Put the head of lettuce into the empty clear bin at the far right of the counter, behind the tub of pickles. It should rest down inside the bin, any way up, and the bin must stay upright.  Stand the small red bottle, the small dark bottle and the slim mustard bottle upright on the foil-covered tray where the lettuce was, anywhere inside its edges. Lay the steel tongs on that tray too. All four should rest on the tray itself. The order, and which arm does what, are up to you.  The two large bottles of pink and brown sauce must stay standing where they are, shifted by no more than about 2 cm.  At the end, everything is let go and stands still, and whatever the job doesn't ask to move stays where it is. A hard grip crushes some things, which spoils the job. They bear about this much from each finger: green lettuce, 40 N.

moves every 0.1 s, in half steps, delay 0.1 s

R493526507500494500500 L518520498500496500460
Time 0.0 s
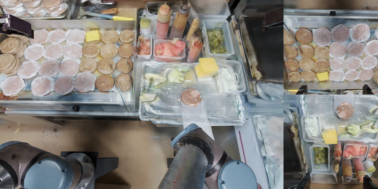C570 R590579323503586551400503502088 L417587325498589545400497501087

R485554514500486500500 L536540498498494499460
R472602529500472500500 L568578494498486499460
R460644540499462502500 L596608492497482498490
R450676550499454502500 L618634488497476498468
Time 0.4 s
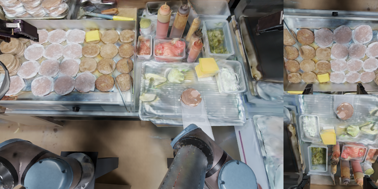C570 R588584324501586551400503497088 L421591325497590544400497499065

R444698556499448502500 L632650485495474497483
R440710558499446502500 L640658486495472497493
R439716560499444502500 L645662485495472497493
R437718558499444502500 L645664485497472498500
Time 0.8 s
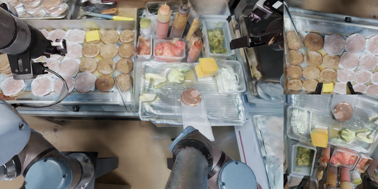C570 R582607331490587549403502477088 L436608324494591542401498488041

R437718558497442500500 L648666484496472499500
R435720557497442500500 L646668483496472499500
R436720556497442500500 L646668483495472497500
R436720556499442502500 L641662484495472497500
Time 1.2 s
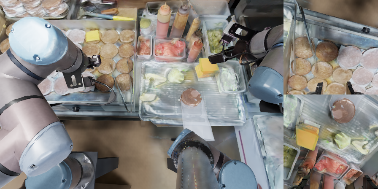C570 R575633339479587545411501455088 L454628322490592539403499477040

R436720556499444502500 L635656485495472497500
R436720556499444502500 L610628487497478498500
R436720556497444500500 L587602488498482499500
R438712554497444500500 L557568491498488499500
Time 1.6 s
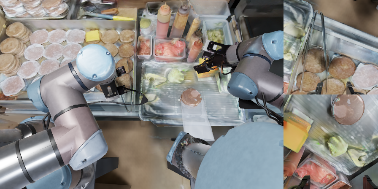C570 R568659346468587538424500435088 L470646321487592536406500466040

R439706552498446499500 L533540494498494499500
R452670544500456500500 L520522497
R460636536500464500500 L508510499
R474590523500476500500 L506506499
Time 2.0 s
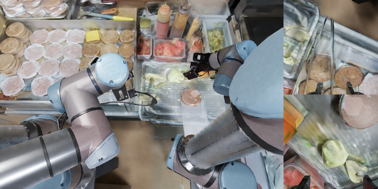C570 R561683352461587529440500420088 L475653320486593535407500463040

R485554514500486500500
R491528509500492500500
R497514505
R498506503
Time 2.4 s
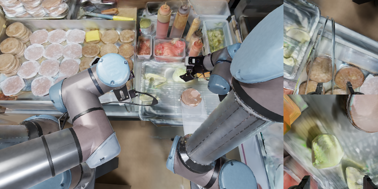C570 R559692354459588526446500416088 L475653320486593534407500463040

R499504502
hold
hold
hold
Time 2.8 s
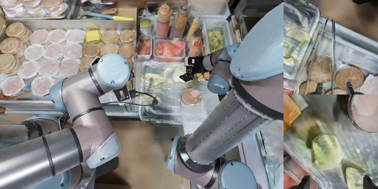C570 R559692354459587525447500415088 L475653320486593534407500463040

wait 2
R515506503494500491500 L494528508498500499500
R529516508490498483500 L492556519496500499500
R534544514484496477500 L486602534491500496500
R531572519482496473500 L481638545486502495500
R514596522486496478500 L479646547489502495500
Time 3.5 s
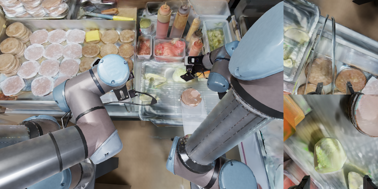C570 R561694355463590522448500415088 L475659322487593533407500463040

R494612523492498484500 L479642544491502496500
R483608520496498492500 L482618536
R477600518 L485596528
R478584514 L490566518498500499480
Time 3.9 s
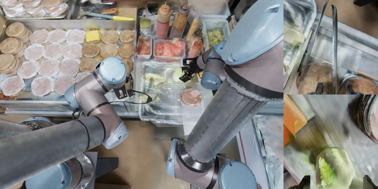C570 R561706358470594518449500414088 L473676327488595529407500464040

R479572512 L495542511500500500480
R486550510 L497524505500500500460
R491532506 L498512503500500500460
R496518502498500499460 L499508502500500500475
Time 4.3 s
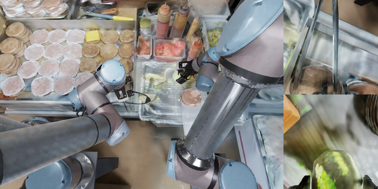C570 R559715359470594517449500414088 L472682329489595529407500464023

R497510500498500499460 L499504502500500500480
R500506500500500500460 L496484502500500500495
L494464501500500500495
R500482500500500500460 L490434500500500500495
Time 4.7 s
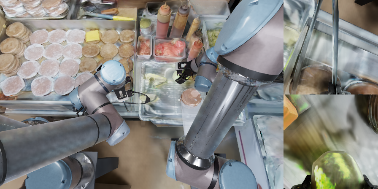C570 R559717360470594517449500414079 L472682329489595529407500464005

R501462498500500500460 L492408501
R500432497500500500460 L492410501
R501408498500500500460 L493420500
R501412498 L494444501
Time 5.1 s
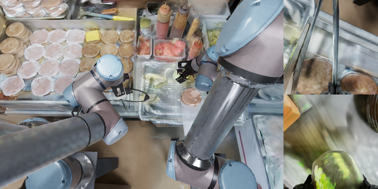C570 R559714360470594517449500414076 L470674329489595529407500464005

R501422498 L497464500
R500444497 L498478499
R500464497 L500488500
R501478498 L500492500
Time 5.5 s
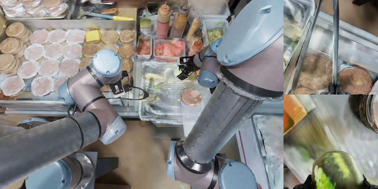C570 R559705360470594517449499414076 L470669329489595529407500464005

R501488498 L502494501
R500492500
R500494500
hold
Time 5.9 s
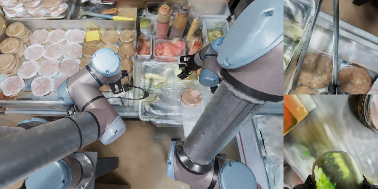C570 R559703360470594517449499414076 L470668329489595529407500464005

hold
hold
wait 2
R507474505502508504490 L510476502500512500495
R516448509505516506490 L520450502500522500495
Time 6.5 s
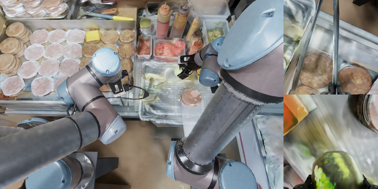C570 R559702360470594517449500414076 L470667329489595529407500464005

R540404526510532514490 L574446513501546496495
R564368540515546520490 L623450520501568491495
R601360561522560525490 L670474529502584487495
R630364579526570528490 L703494535502594484495
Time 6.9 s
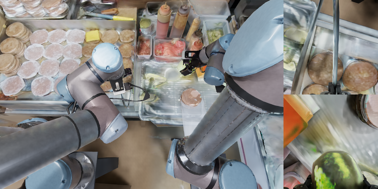C570 R563693363468592524440500420076 L477662330495595530402502479005

R659394594532576527490 L720520535500596483495
R679422606535580527490 L726540534500594483495
R689448621537580524490 L710580528499584484495
R694468627537578521490 L695614522499574487495
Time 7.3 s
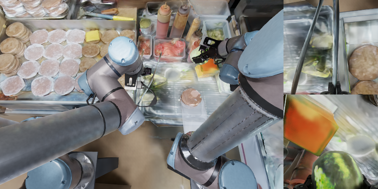C570 R580679373469584545418500442076 L502664335513595528402508518005

R685480644537574516490 L662654513499558492495
R673486658537568514490 L636682508501544496495
R649490678534560511490 L616700508502530504495
R626492693530554509490 L605710510506518512495
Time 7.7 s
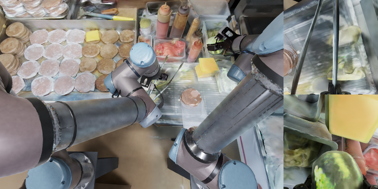C570 R602676390480573565405500470076 L523680337524594523410512543005

R594496708527544507490 L595700515509508519495
R566498720524534504490 L585686521511500522495
R544500726520528502490 L563652518509496519495
R529500730516522502490 L545622512507496515495
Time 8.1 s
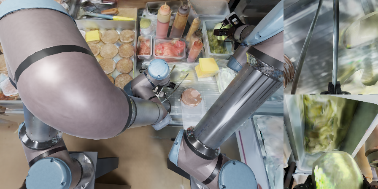C570 R615675414492565576401500490076 L535704339519595525412505547005

R519500726514520500490 L527594507504496508495
R514502720513518502490 L515574503
R509502682510514500490 L507550500
R505502646509510501490 L504532501
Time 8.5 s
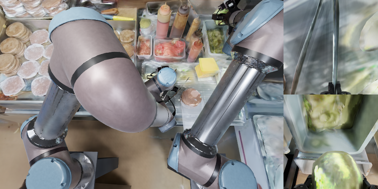C570 R618675441499560580400500498076 L539716341515595527411500546005

R502502594504506501490 L503516500
R501502557 L503508500
R501504530
R500504514
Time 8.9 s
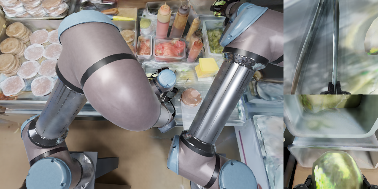C570 R619675455501558582400500502076 L539719341514595527411500546005

R500504507
R499504504
hold
hold
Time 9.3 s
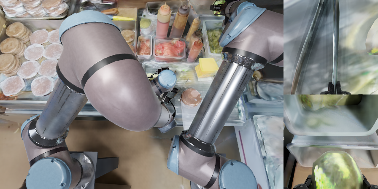C570 R619675456501558582400500502076 L539719341514595527411500546005

hold
hold
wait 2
R499504522 L498498499500502500525
R499510543 L498498499500502500525
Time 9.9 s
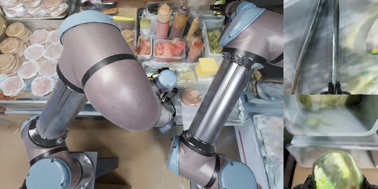C570 R619675457501558582400500502076 L539719341514595528411500546005

R499518568 L492472497498502496525
R498524587 L489446495496504492525
R498534594 L468400490494506481512
R497542598496500499490 L449364486491508474500
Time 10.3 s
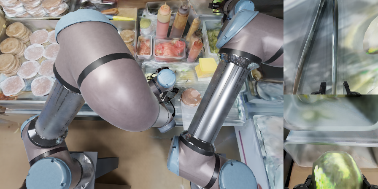C570 R619677464501558582400500502076 L539717340516595527412502547030

R497564584487500501490 L434332483493508471500
R498582569478500499490 L425312482493504471500
R498598548468500500490 L427312483497500476540
R500608532463500501490 L429318482500494483540
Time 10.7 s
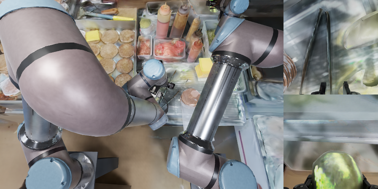C570 R619684474501561579400500502076 L532698338527593523414513549030

R499600519460500501490 L437336485502490490540
R499590512458500500490 L443352487503486495540
R500578507458500500490 L433346487506480502540
R499570504458500500490 L420336488507474507528
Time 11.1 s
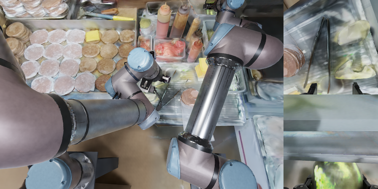C570 R619696477501573568400500502076 L524678336531592524413517546065

R500560503460500501490 L399328490510470514518
R499554502463500501490 L382324490512466518517
R500546500464500502490 L370334494513464524500
R498542499466500500490 L363344497513462526500
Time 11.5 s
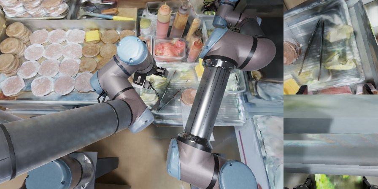C570 R619704478501584555400500502076 L513658335523592531407511536087

R498542499468500500490 L381376499511468522500
R498544499471498499490 L401404499509474519500
R498546499477498501490 L434436500505482513500
R500546500483498500490 L460462501504488508500
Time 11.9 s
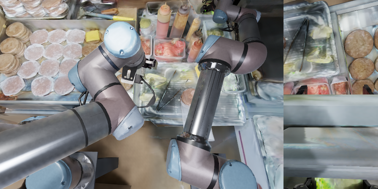C570 R619709478501590543400500502076 L499642335510592538403501524088

R501534498487500501490 L480478501502494504500
R501524498493500500490 L490488500
R500512497 L497494500
R498506499
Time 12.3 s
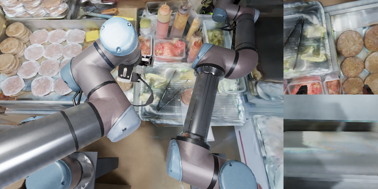C570 R619714478500593538400500502076 L495639335506592539402498520088

hold
hold
hold
hold
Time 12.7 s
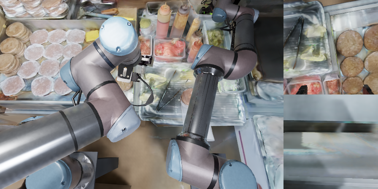C570 R619714478501593537400500502076 L495638335506592539402498520088

hold
R500500500500500500514 L475484497
R500500500500500500512 L451470493500496500500
R500498500500500500512 L406440488502494501500
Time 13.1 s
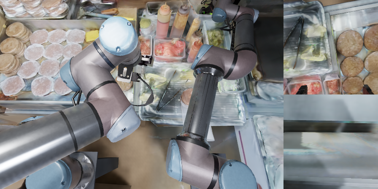C570 R619714478501593537400500502076 L495638335506592539402498520088

R500498500500500500512 L368418483502490501500
R501476498507500500512 L338400479503488502500
R501456498517500500500 L319388476504488501500
R502438501529500501500 L310380474504488501500
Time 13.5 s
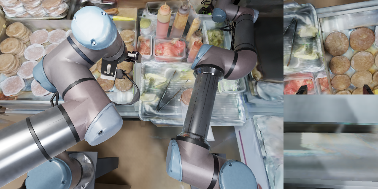C570 R618714478501593538400500502088 L481629334505591540401498516088

R503428500539500500500 L306374474504488501500
R503422495547500499500 L304374472504488501500
R501416491553500498500 L301374473504486501500
R502402487557500499500 L303374471504486501500
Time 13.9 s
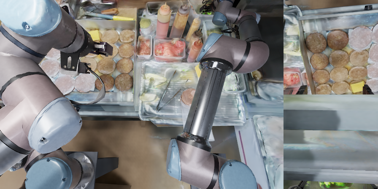C570 R618707478500586551400500502088 L458614331502591542401497511088

R502392484562500499500 L303372471504486501500
R500382476557500499500 L308376470504486501500
R499376467554500499500 L314380472504488501500
R492374428544498499488 L348402476503490500500
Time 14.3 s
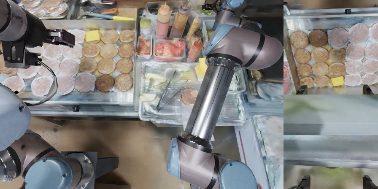C570 R618695477501572570400500502088 L435599328500590544400497505088

R484374391534496500488 L377422480502492501500
R474386350523494499488 L419448487
R466398319513492499490 L450470492
R455414300503490500493 L473484496
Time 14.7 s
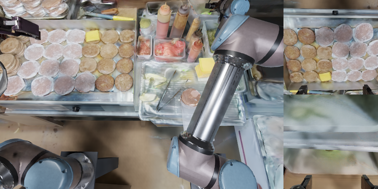C570 R617681465500560580400499500079 L419588326498589545400497502088

R447426290496490499500 L487494498
R438438285490488500500 L494498498
R430448282486486500500
R422460284481486499500
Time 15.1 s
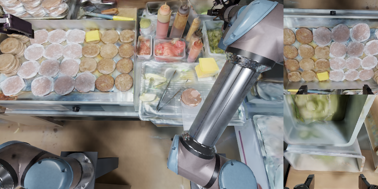C570 R611672441497561579400500496075 L417587326497589545400497501088

R415468284478484497500
R409476285475484497500
R404480286473484496500
R405484294473484496500
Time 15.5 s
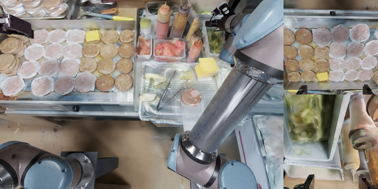C570 R601668416492568573401500490075 L417587325497589545400497501088

R408486301473484496500
R424490337478488497500
R440492370482490497500
R461496414488494499500
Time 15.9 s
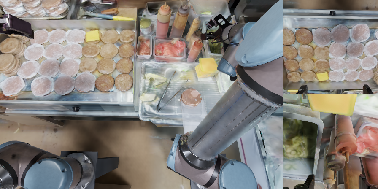C570 R590666392489575565401500483075 L417587325497589545400497501088

R476498447493496500500
R488498472
R495498487
R499498492
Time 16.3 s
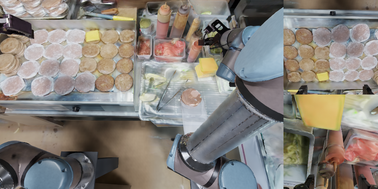C570 R586666384488578562402499481075 L417587325497589545400497501088

R501498496
hold
hold
hold
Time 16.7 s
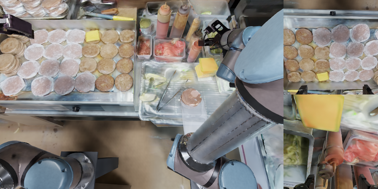C570 R586666384488578562402499481075 L417587325497589545400497501088

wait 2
R497524515494500498500
R495548528485500497500
R493584549477500494500
R490612564472500495500
R487616567476500496500
R487614564483500496500
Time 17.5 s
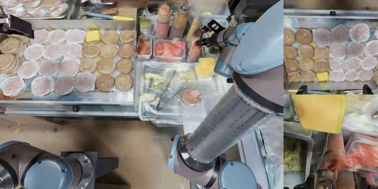C570 R586674388489582556402500481075 L417587325497589545400497501088

R488596555490500498500
R491580545
R493556531498500499487
R495536521500500500487
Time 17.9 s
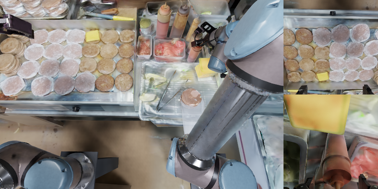C570 R584685395490586551402500481075 L417587325497589545400497501088

R496522512500500500460
R498512506500500500460
R498508503500500500460
R499506502500500500460
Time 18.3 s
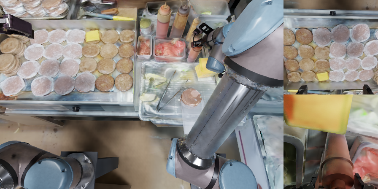C570 R584689397490586551402500481059 L417587325497589545400497501088

R499484502500500500460
R497462500500500500460
R498450499500500500460
R500438500
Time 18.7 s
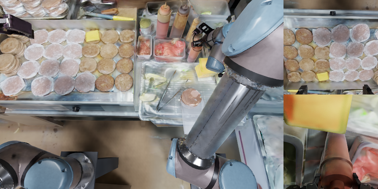C570 R584688397490586551402500481055 L417587325497589545400497501088

R500450500
R500464500
R500478500
R502486501
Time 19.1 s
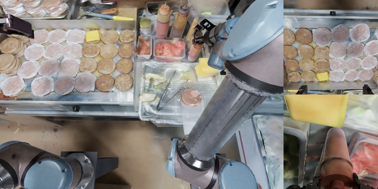C570 R584683397490586551402500481055 L417587325497589545400497501088

R502490501
R502492501
R500494500
hold
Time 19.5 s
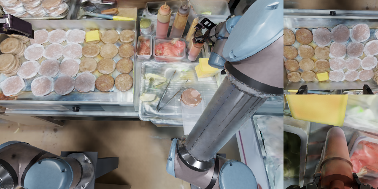C570 R584681397490586551402500481055 L417587325497589545400497501088

hold
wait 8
R500476500
R500446500
R500394500
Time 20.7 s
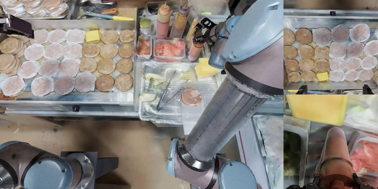C570 R584680397490586551402500481055 L417587325497589545400497501088

R502346501
R508316479
R514300456
R530324409
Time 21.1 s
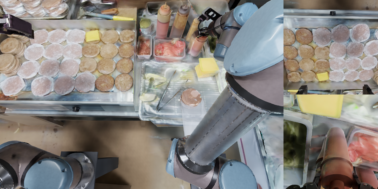C570 R584665396490586551402500481055 L417587325497589545400497501088

R542352368
R552402329
R558440306
R560478293
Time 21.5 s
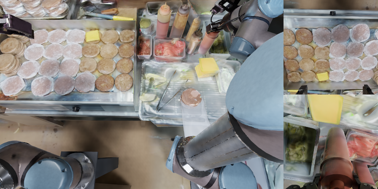C570 R588647382490586551402500481055 L417587325497589545400497501088

R562502287
R555552307
R549594326
R534642375
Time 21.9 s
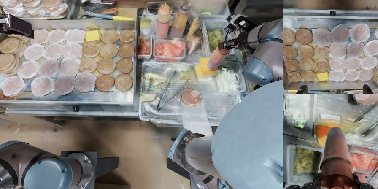C570 R596647358490586551402500481055 L417587325497589545400497501088

R523676416
R512682452
R504678473
R500646486
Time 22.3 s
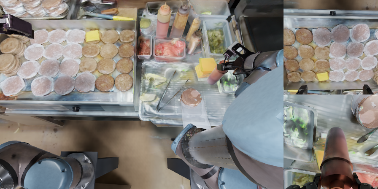C570 R600666346490585551402500481055 L417587325497589545400497501088

R499616492
R499588494
R500568497
R501546498
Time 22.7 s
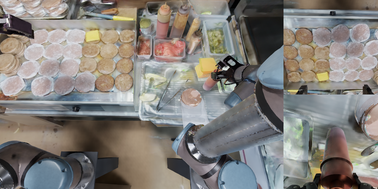C570 R599681345490585551402500481055 L417587325497589545400497501088

R500528500
R500516500
R500506500
hold
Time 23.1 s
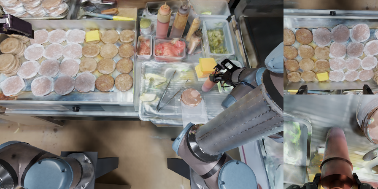C570 R599686345490585551402500481055 L417587325497589545400497501088

hold
hold
hold
R500500500500500500522
R500500500500500500522
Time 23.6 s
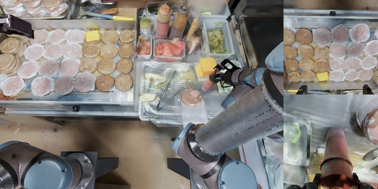C570 R599686345490585551402500481055 L417587325497589545400497501088

R500474503500500500522
R501450506500500500522
R495414535503500500522
R490386564504500501508
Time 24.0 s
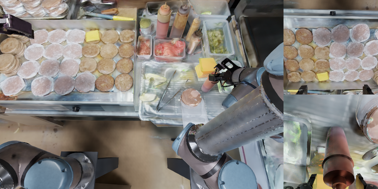C570 R599684345490585551402500481072 L417587325497589545400497501088

R480392608509500501500
R472406644510500502500
R467432672510500502500
R463454692513500502500
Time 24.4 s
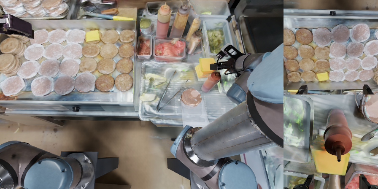C570 R598672356490584554402500481076 L417587325497589545400497501088

R461470702513500502500
R459480708513500502500
R460484699513500502500
R461488690510500502500
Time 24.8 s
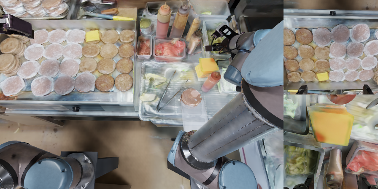C570 R594667379489581558402500482076 L417587325497589545400497501088

R468490656509500501500
R474494624506500502500
R482496581
R490498549
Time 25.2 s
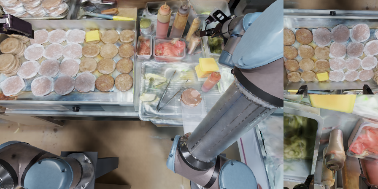C570 R590666399488578561402500482076 L417587325497589545400497501088

R494500525
R498500513
R498500506
hold
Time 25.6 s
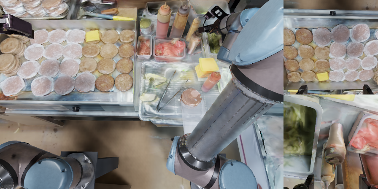C570 R589666403488578562402500482076 L417587325497589545400497501088

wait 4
R499524512494500498500
R497548525487500498500
R493582544479500495500
R490610559472500495500
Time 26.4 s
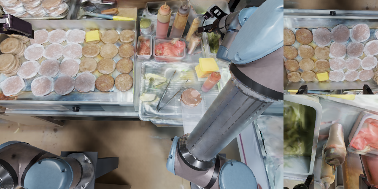C570 R589668405488579560402500482076 L417587325497589545400497501088

R488616562476500496500
R489612561483500496500
R490594552491500499500
R492578543
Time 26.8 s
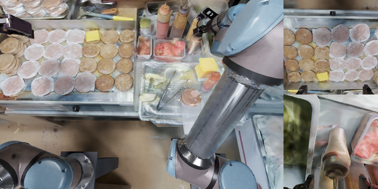C570 R587681412490585552402500482076 L417587325497589545400497501088

R494552530498500499490
R496534519500500500490
R498518510500500500460
R499510504500500500460
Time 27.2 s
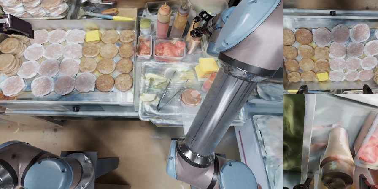C570 R586688416490586551402500482074 L417587325497589545400497501088

R500504503500500500460
R499502502500500500460
R500480500500500500460
R500460500500500500460
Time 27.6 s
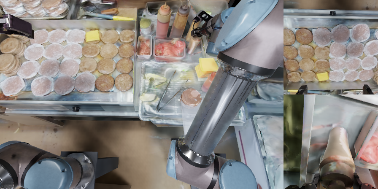C570 R586689417490586551402500482057 L417587325497589545400497501088

R500448500500500500460
R502436501500500500460
R502448501
R500464500
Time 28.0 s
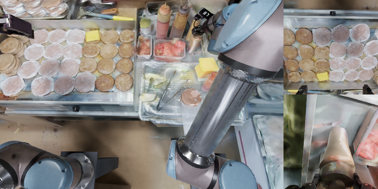C570 R586685416490586550402499482057 L417587325497589545400497501088

R500476500
R500486500
R500490500
R500492500
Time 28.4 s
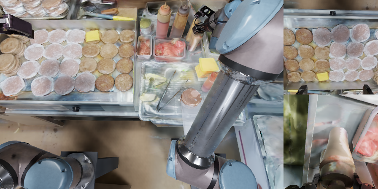C570 R586682416490586550402499482057 L417587325497589545400497501088

R500492500
R500494500
hold
hold
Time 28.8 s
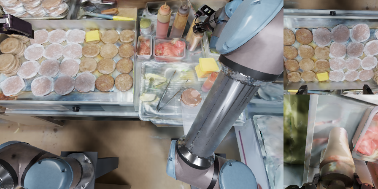C570 R586681417490586550402500482057 L417587325497589545400497501088

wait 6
R498474499
R497444498
R477398477
R459358457501498498490
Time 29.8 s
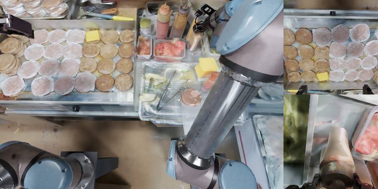C570 R586679416490586550402499482057 L417587325497589545400497501088

R424364420
R394382386501496498490
R369420359
R353452343500496500490
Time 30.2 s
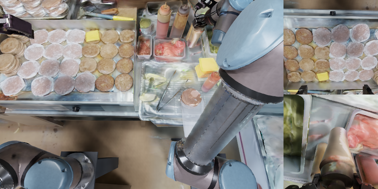C570 R578663408490586550402500481057 L417587325497589545400497501088

R343490341
R336518343
R335560362
R334592381500502500490
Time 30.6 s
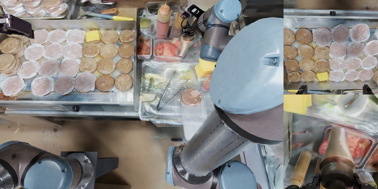C570 R560661390489586550402500479057 L417587325497589545400497501088

R349614406
R362624425500504500490
R398614448
R429600465
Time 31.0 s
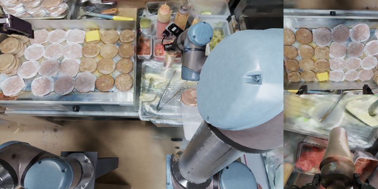C570 R541673377489586550402500480057 L417587325497589545400497501088

R458580480
R478568489
R489546495
R495530497
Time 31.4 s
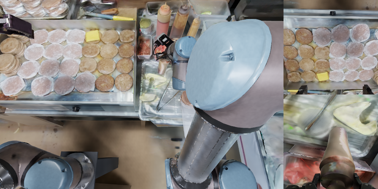C570 R534683374490586550402500481057 L417587325497589545400497501088

R498518499
R498510499
R500504500
hold
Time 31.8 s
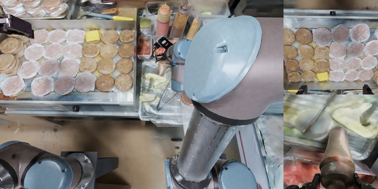C570 R534686374490586550402500481057 L417587325497589545400497501088

hold
hold
R500500500500502500521
R500500500500500500521
R505472493503498500521
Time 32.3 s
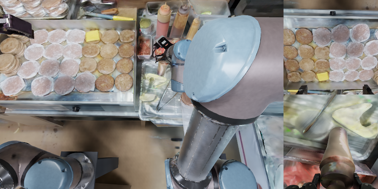C570 R534686374490586550402500481057 L417587325497589545400497501088

R510444485504496501521
R542408500510488502515
R573382517517482504500
R611400558523476506494
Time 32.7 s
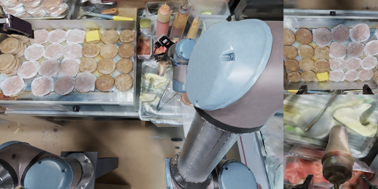C570 R536681373489585552402500479078 L417587325497589545400497501088

R639424595524472507494
R656454622526470508500
R669474643529468508500
R673490651528468510500
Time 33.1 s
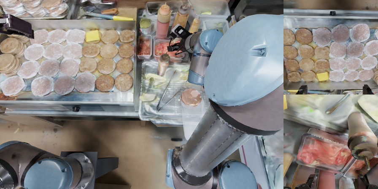C570 R550671383480579558405499469072 L417587325497589545400497501088

R677498656528468510500
R678500657526468511500
R678502657525468513500
R673502654525470513500
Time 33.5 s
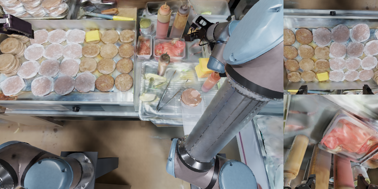C570 R570670402469572562410500456072 L417587325497589545400497501088

R668502647524470514500
R639502622521476512500
R611502595515480510500
R576502563510488507500
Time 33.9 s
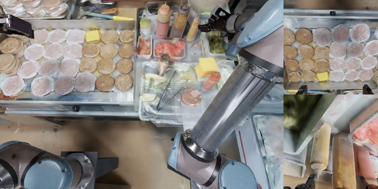C570 R590671419458564564416500445072 L417587325497589545400497501088

R545500537507492505500
R525500520
R513500509
R507500505
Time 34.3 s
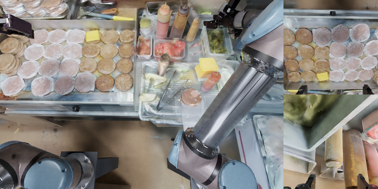C570 R596671425453560565419500442072 L417587325497589545400497501088

R506500502
hold
hold
hold
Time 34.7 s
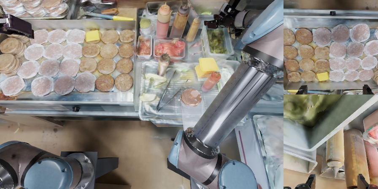C570 R597671426453560565419500441072 L417587325497589545400497501088

hold
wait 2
R488520514493492495500
R480540528487484491500
R466570549482476485500
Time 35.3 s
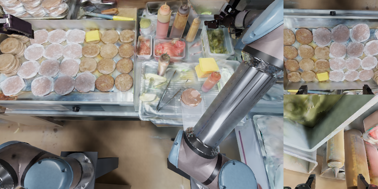C570 R597671426453561564419499441072 L417587325497589545400497501088

R452594564478472479500
R448596566482476485500
R445592564488484489500
R450576553493490493500
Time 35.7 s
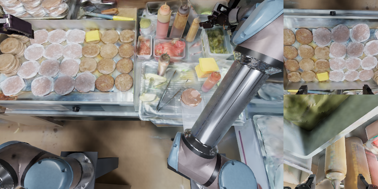C570 R593681433451568554426500433072 L417587325497589545400497501088

R457562543497494498500
R469544530498498499483
R482528519500498500483
R489516512500500500460
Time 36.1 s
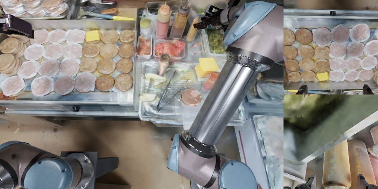C570 R588689438451570551428499431072 L417587325497589545400497501088

R494510505500500500460
R496506502500500500460
R496504502500500500460
R497480500500500500460
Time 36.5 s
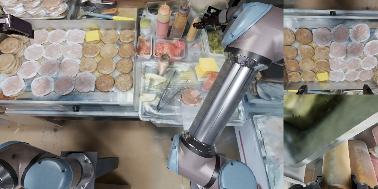C570 R587690439451570551428499431047 L417587325497589545400497501088

R497460500500500500460
R498448499500500500460
R500436500501500498460
R500448500
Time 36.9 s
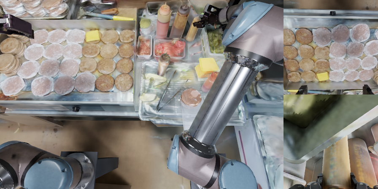C570 R587688439451571551428499431046 L417587325497589545400497501088

R500464500
R500476500
R500486500
R500490500
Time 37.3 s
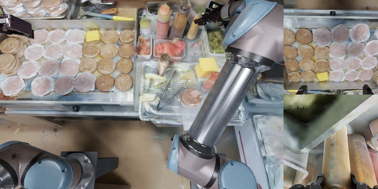C570 R587683439451571551428500431046 L417587325497589545400497501088

R500496500
hold
hold
hold
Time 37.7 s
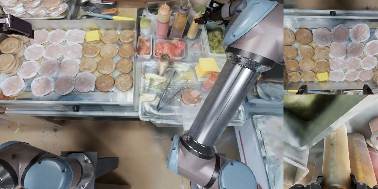C570 R587682439451571551428500431046 L417587325497589545400497501088

hold
hold
hold
hold
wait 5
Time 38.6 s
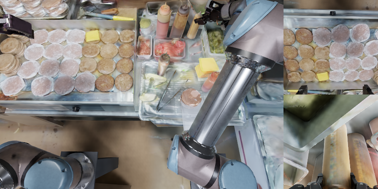C570 R587682439451571551428500431046 L417587325497589545400497501088

hold
R493474485500496500490
R488448472500494500490
R476412434500486500490
R467380401500480500490
R457380360500472500490
R450386328500466500490
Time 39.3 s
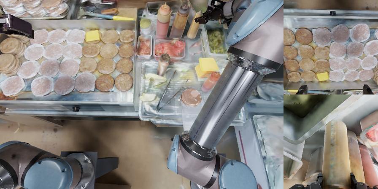C570 R584674433449571548431500427046 L417587325497589545400497501088

R447412301500460500490
R445434286500458500490
R445462276500458500490
R446482271500458500490
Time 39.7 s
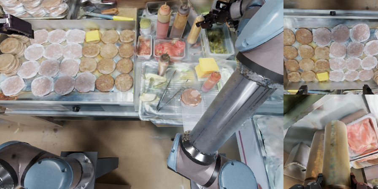C570 R578663410442571540443500418046 L417587325497589545400497501088

R454530284500466500490
R461574302500474500490
R474612342500488500490
R485636379500498500490
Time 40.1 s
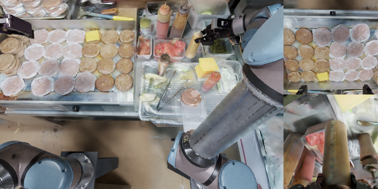C570 R573665385436571531456500410046 L417587325497589545400497501088

R494626422
R497610452
R498588472
R499570484
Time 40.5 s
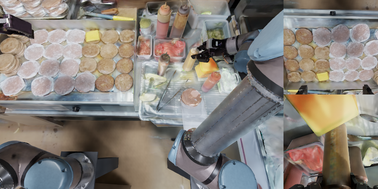C570 R571680374436571531457500410046 L417587325497589545400497501088

R499548492
R501532496
R500518497
R501510498
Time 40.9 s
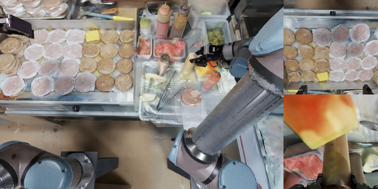C570 R571686372436571531456500410046 L417587325497589545400497501088

R501504498
hold
hold
hold
R501500498500502500526
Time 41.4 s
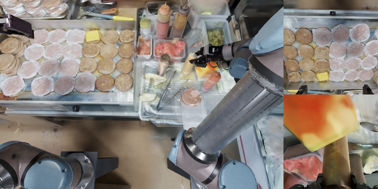C570 R571687372437571531456500410046 L417587325497589545400497501088

R500500500500502500526
R513484492500502500526
R526468487500500500526
R545434478500500497526
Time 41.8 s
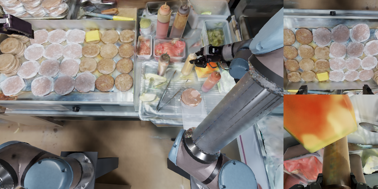C570 R572687372437571531456500410053 L417587325497589545400497501088

R560404471497500493513
R560382471495500489515
R556370473492500484516
R543386481492500484516
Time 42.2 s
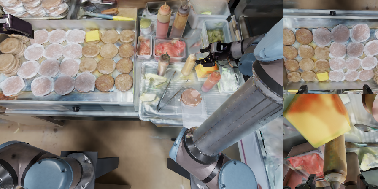C570 R578677369438573530455500410072 L417587325497589545400497501088

R530406485493500485516
R519436491495500489509
R511460495497500493500
R507478497
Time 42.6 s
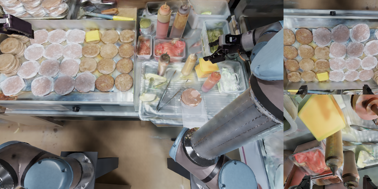C570 R582666367443577528455499411087 L417587325497589545400497501088

R503488500
R502492501
R502496501
hold
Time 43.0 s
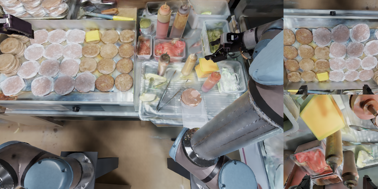C570 R582664366444578528455500411087 L417587325497589545400497501088

hold
hold
hold
hold
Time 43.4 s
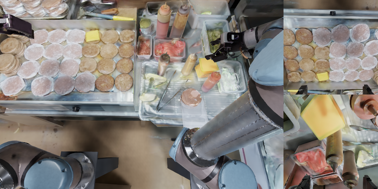C570 R583664367444578528455500411087 L417587325497589545400497501088

hold
hold
hold
hold
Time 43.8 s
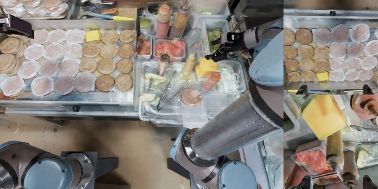C570 R583664367444578528455500410087 L417587325497589545400497501088

hold
hold
hold
hold
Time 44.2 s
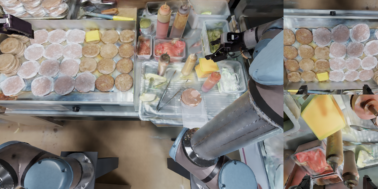C570 R583664367444578528455500410087 L417587325497589545400497501088

done
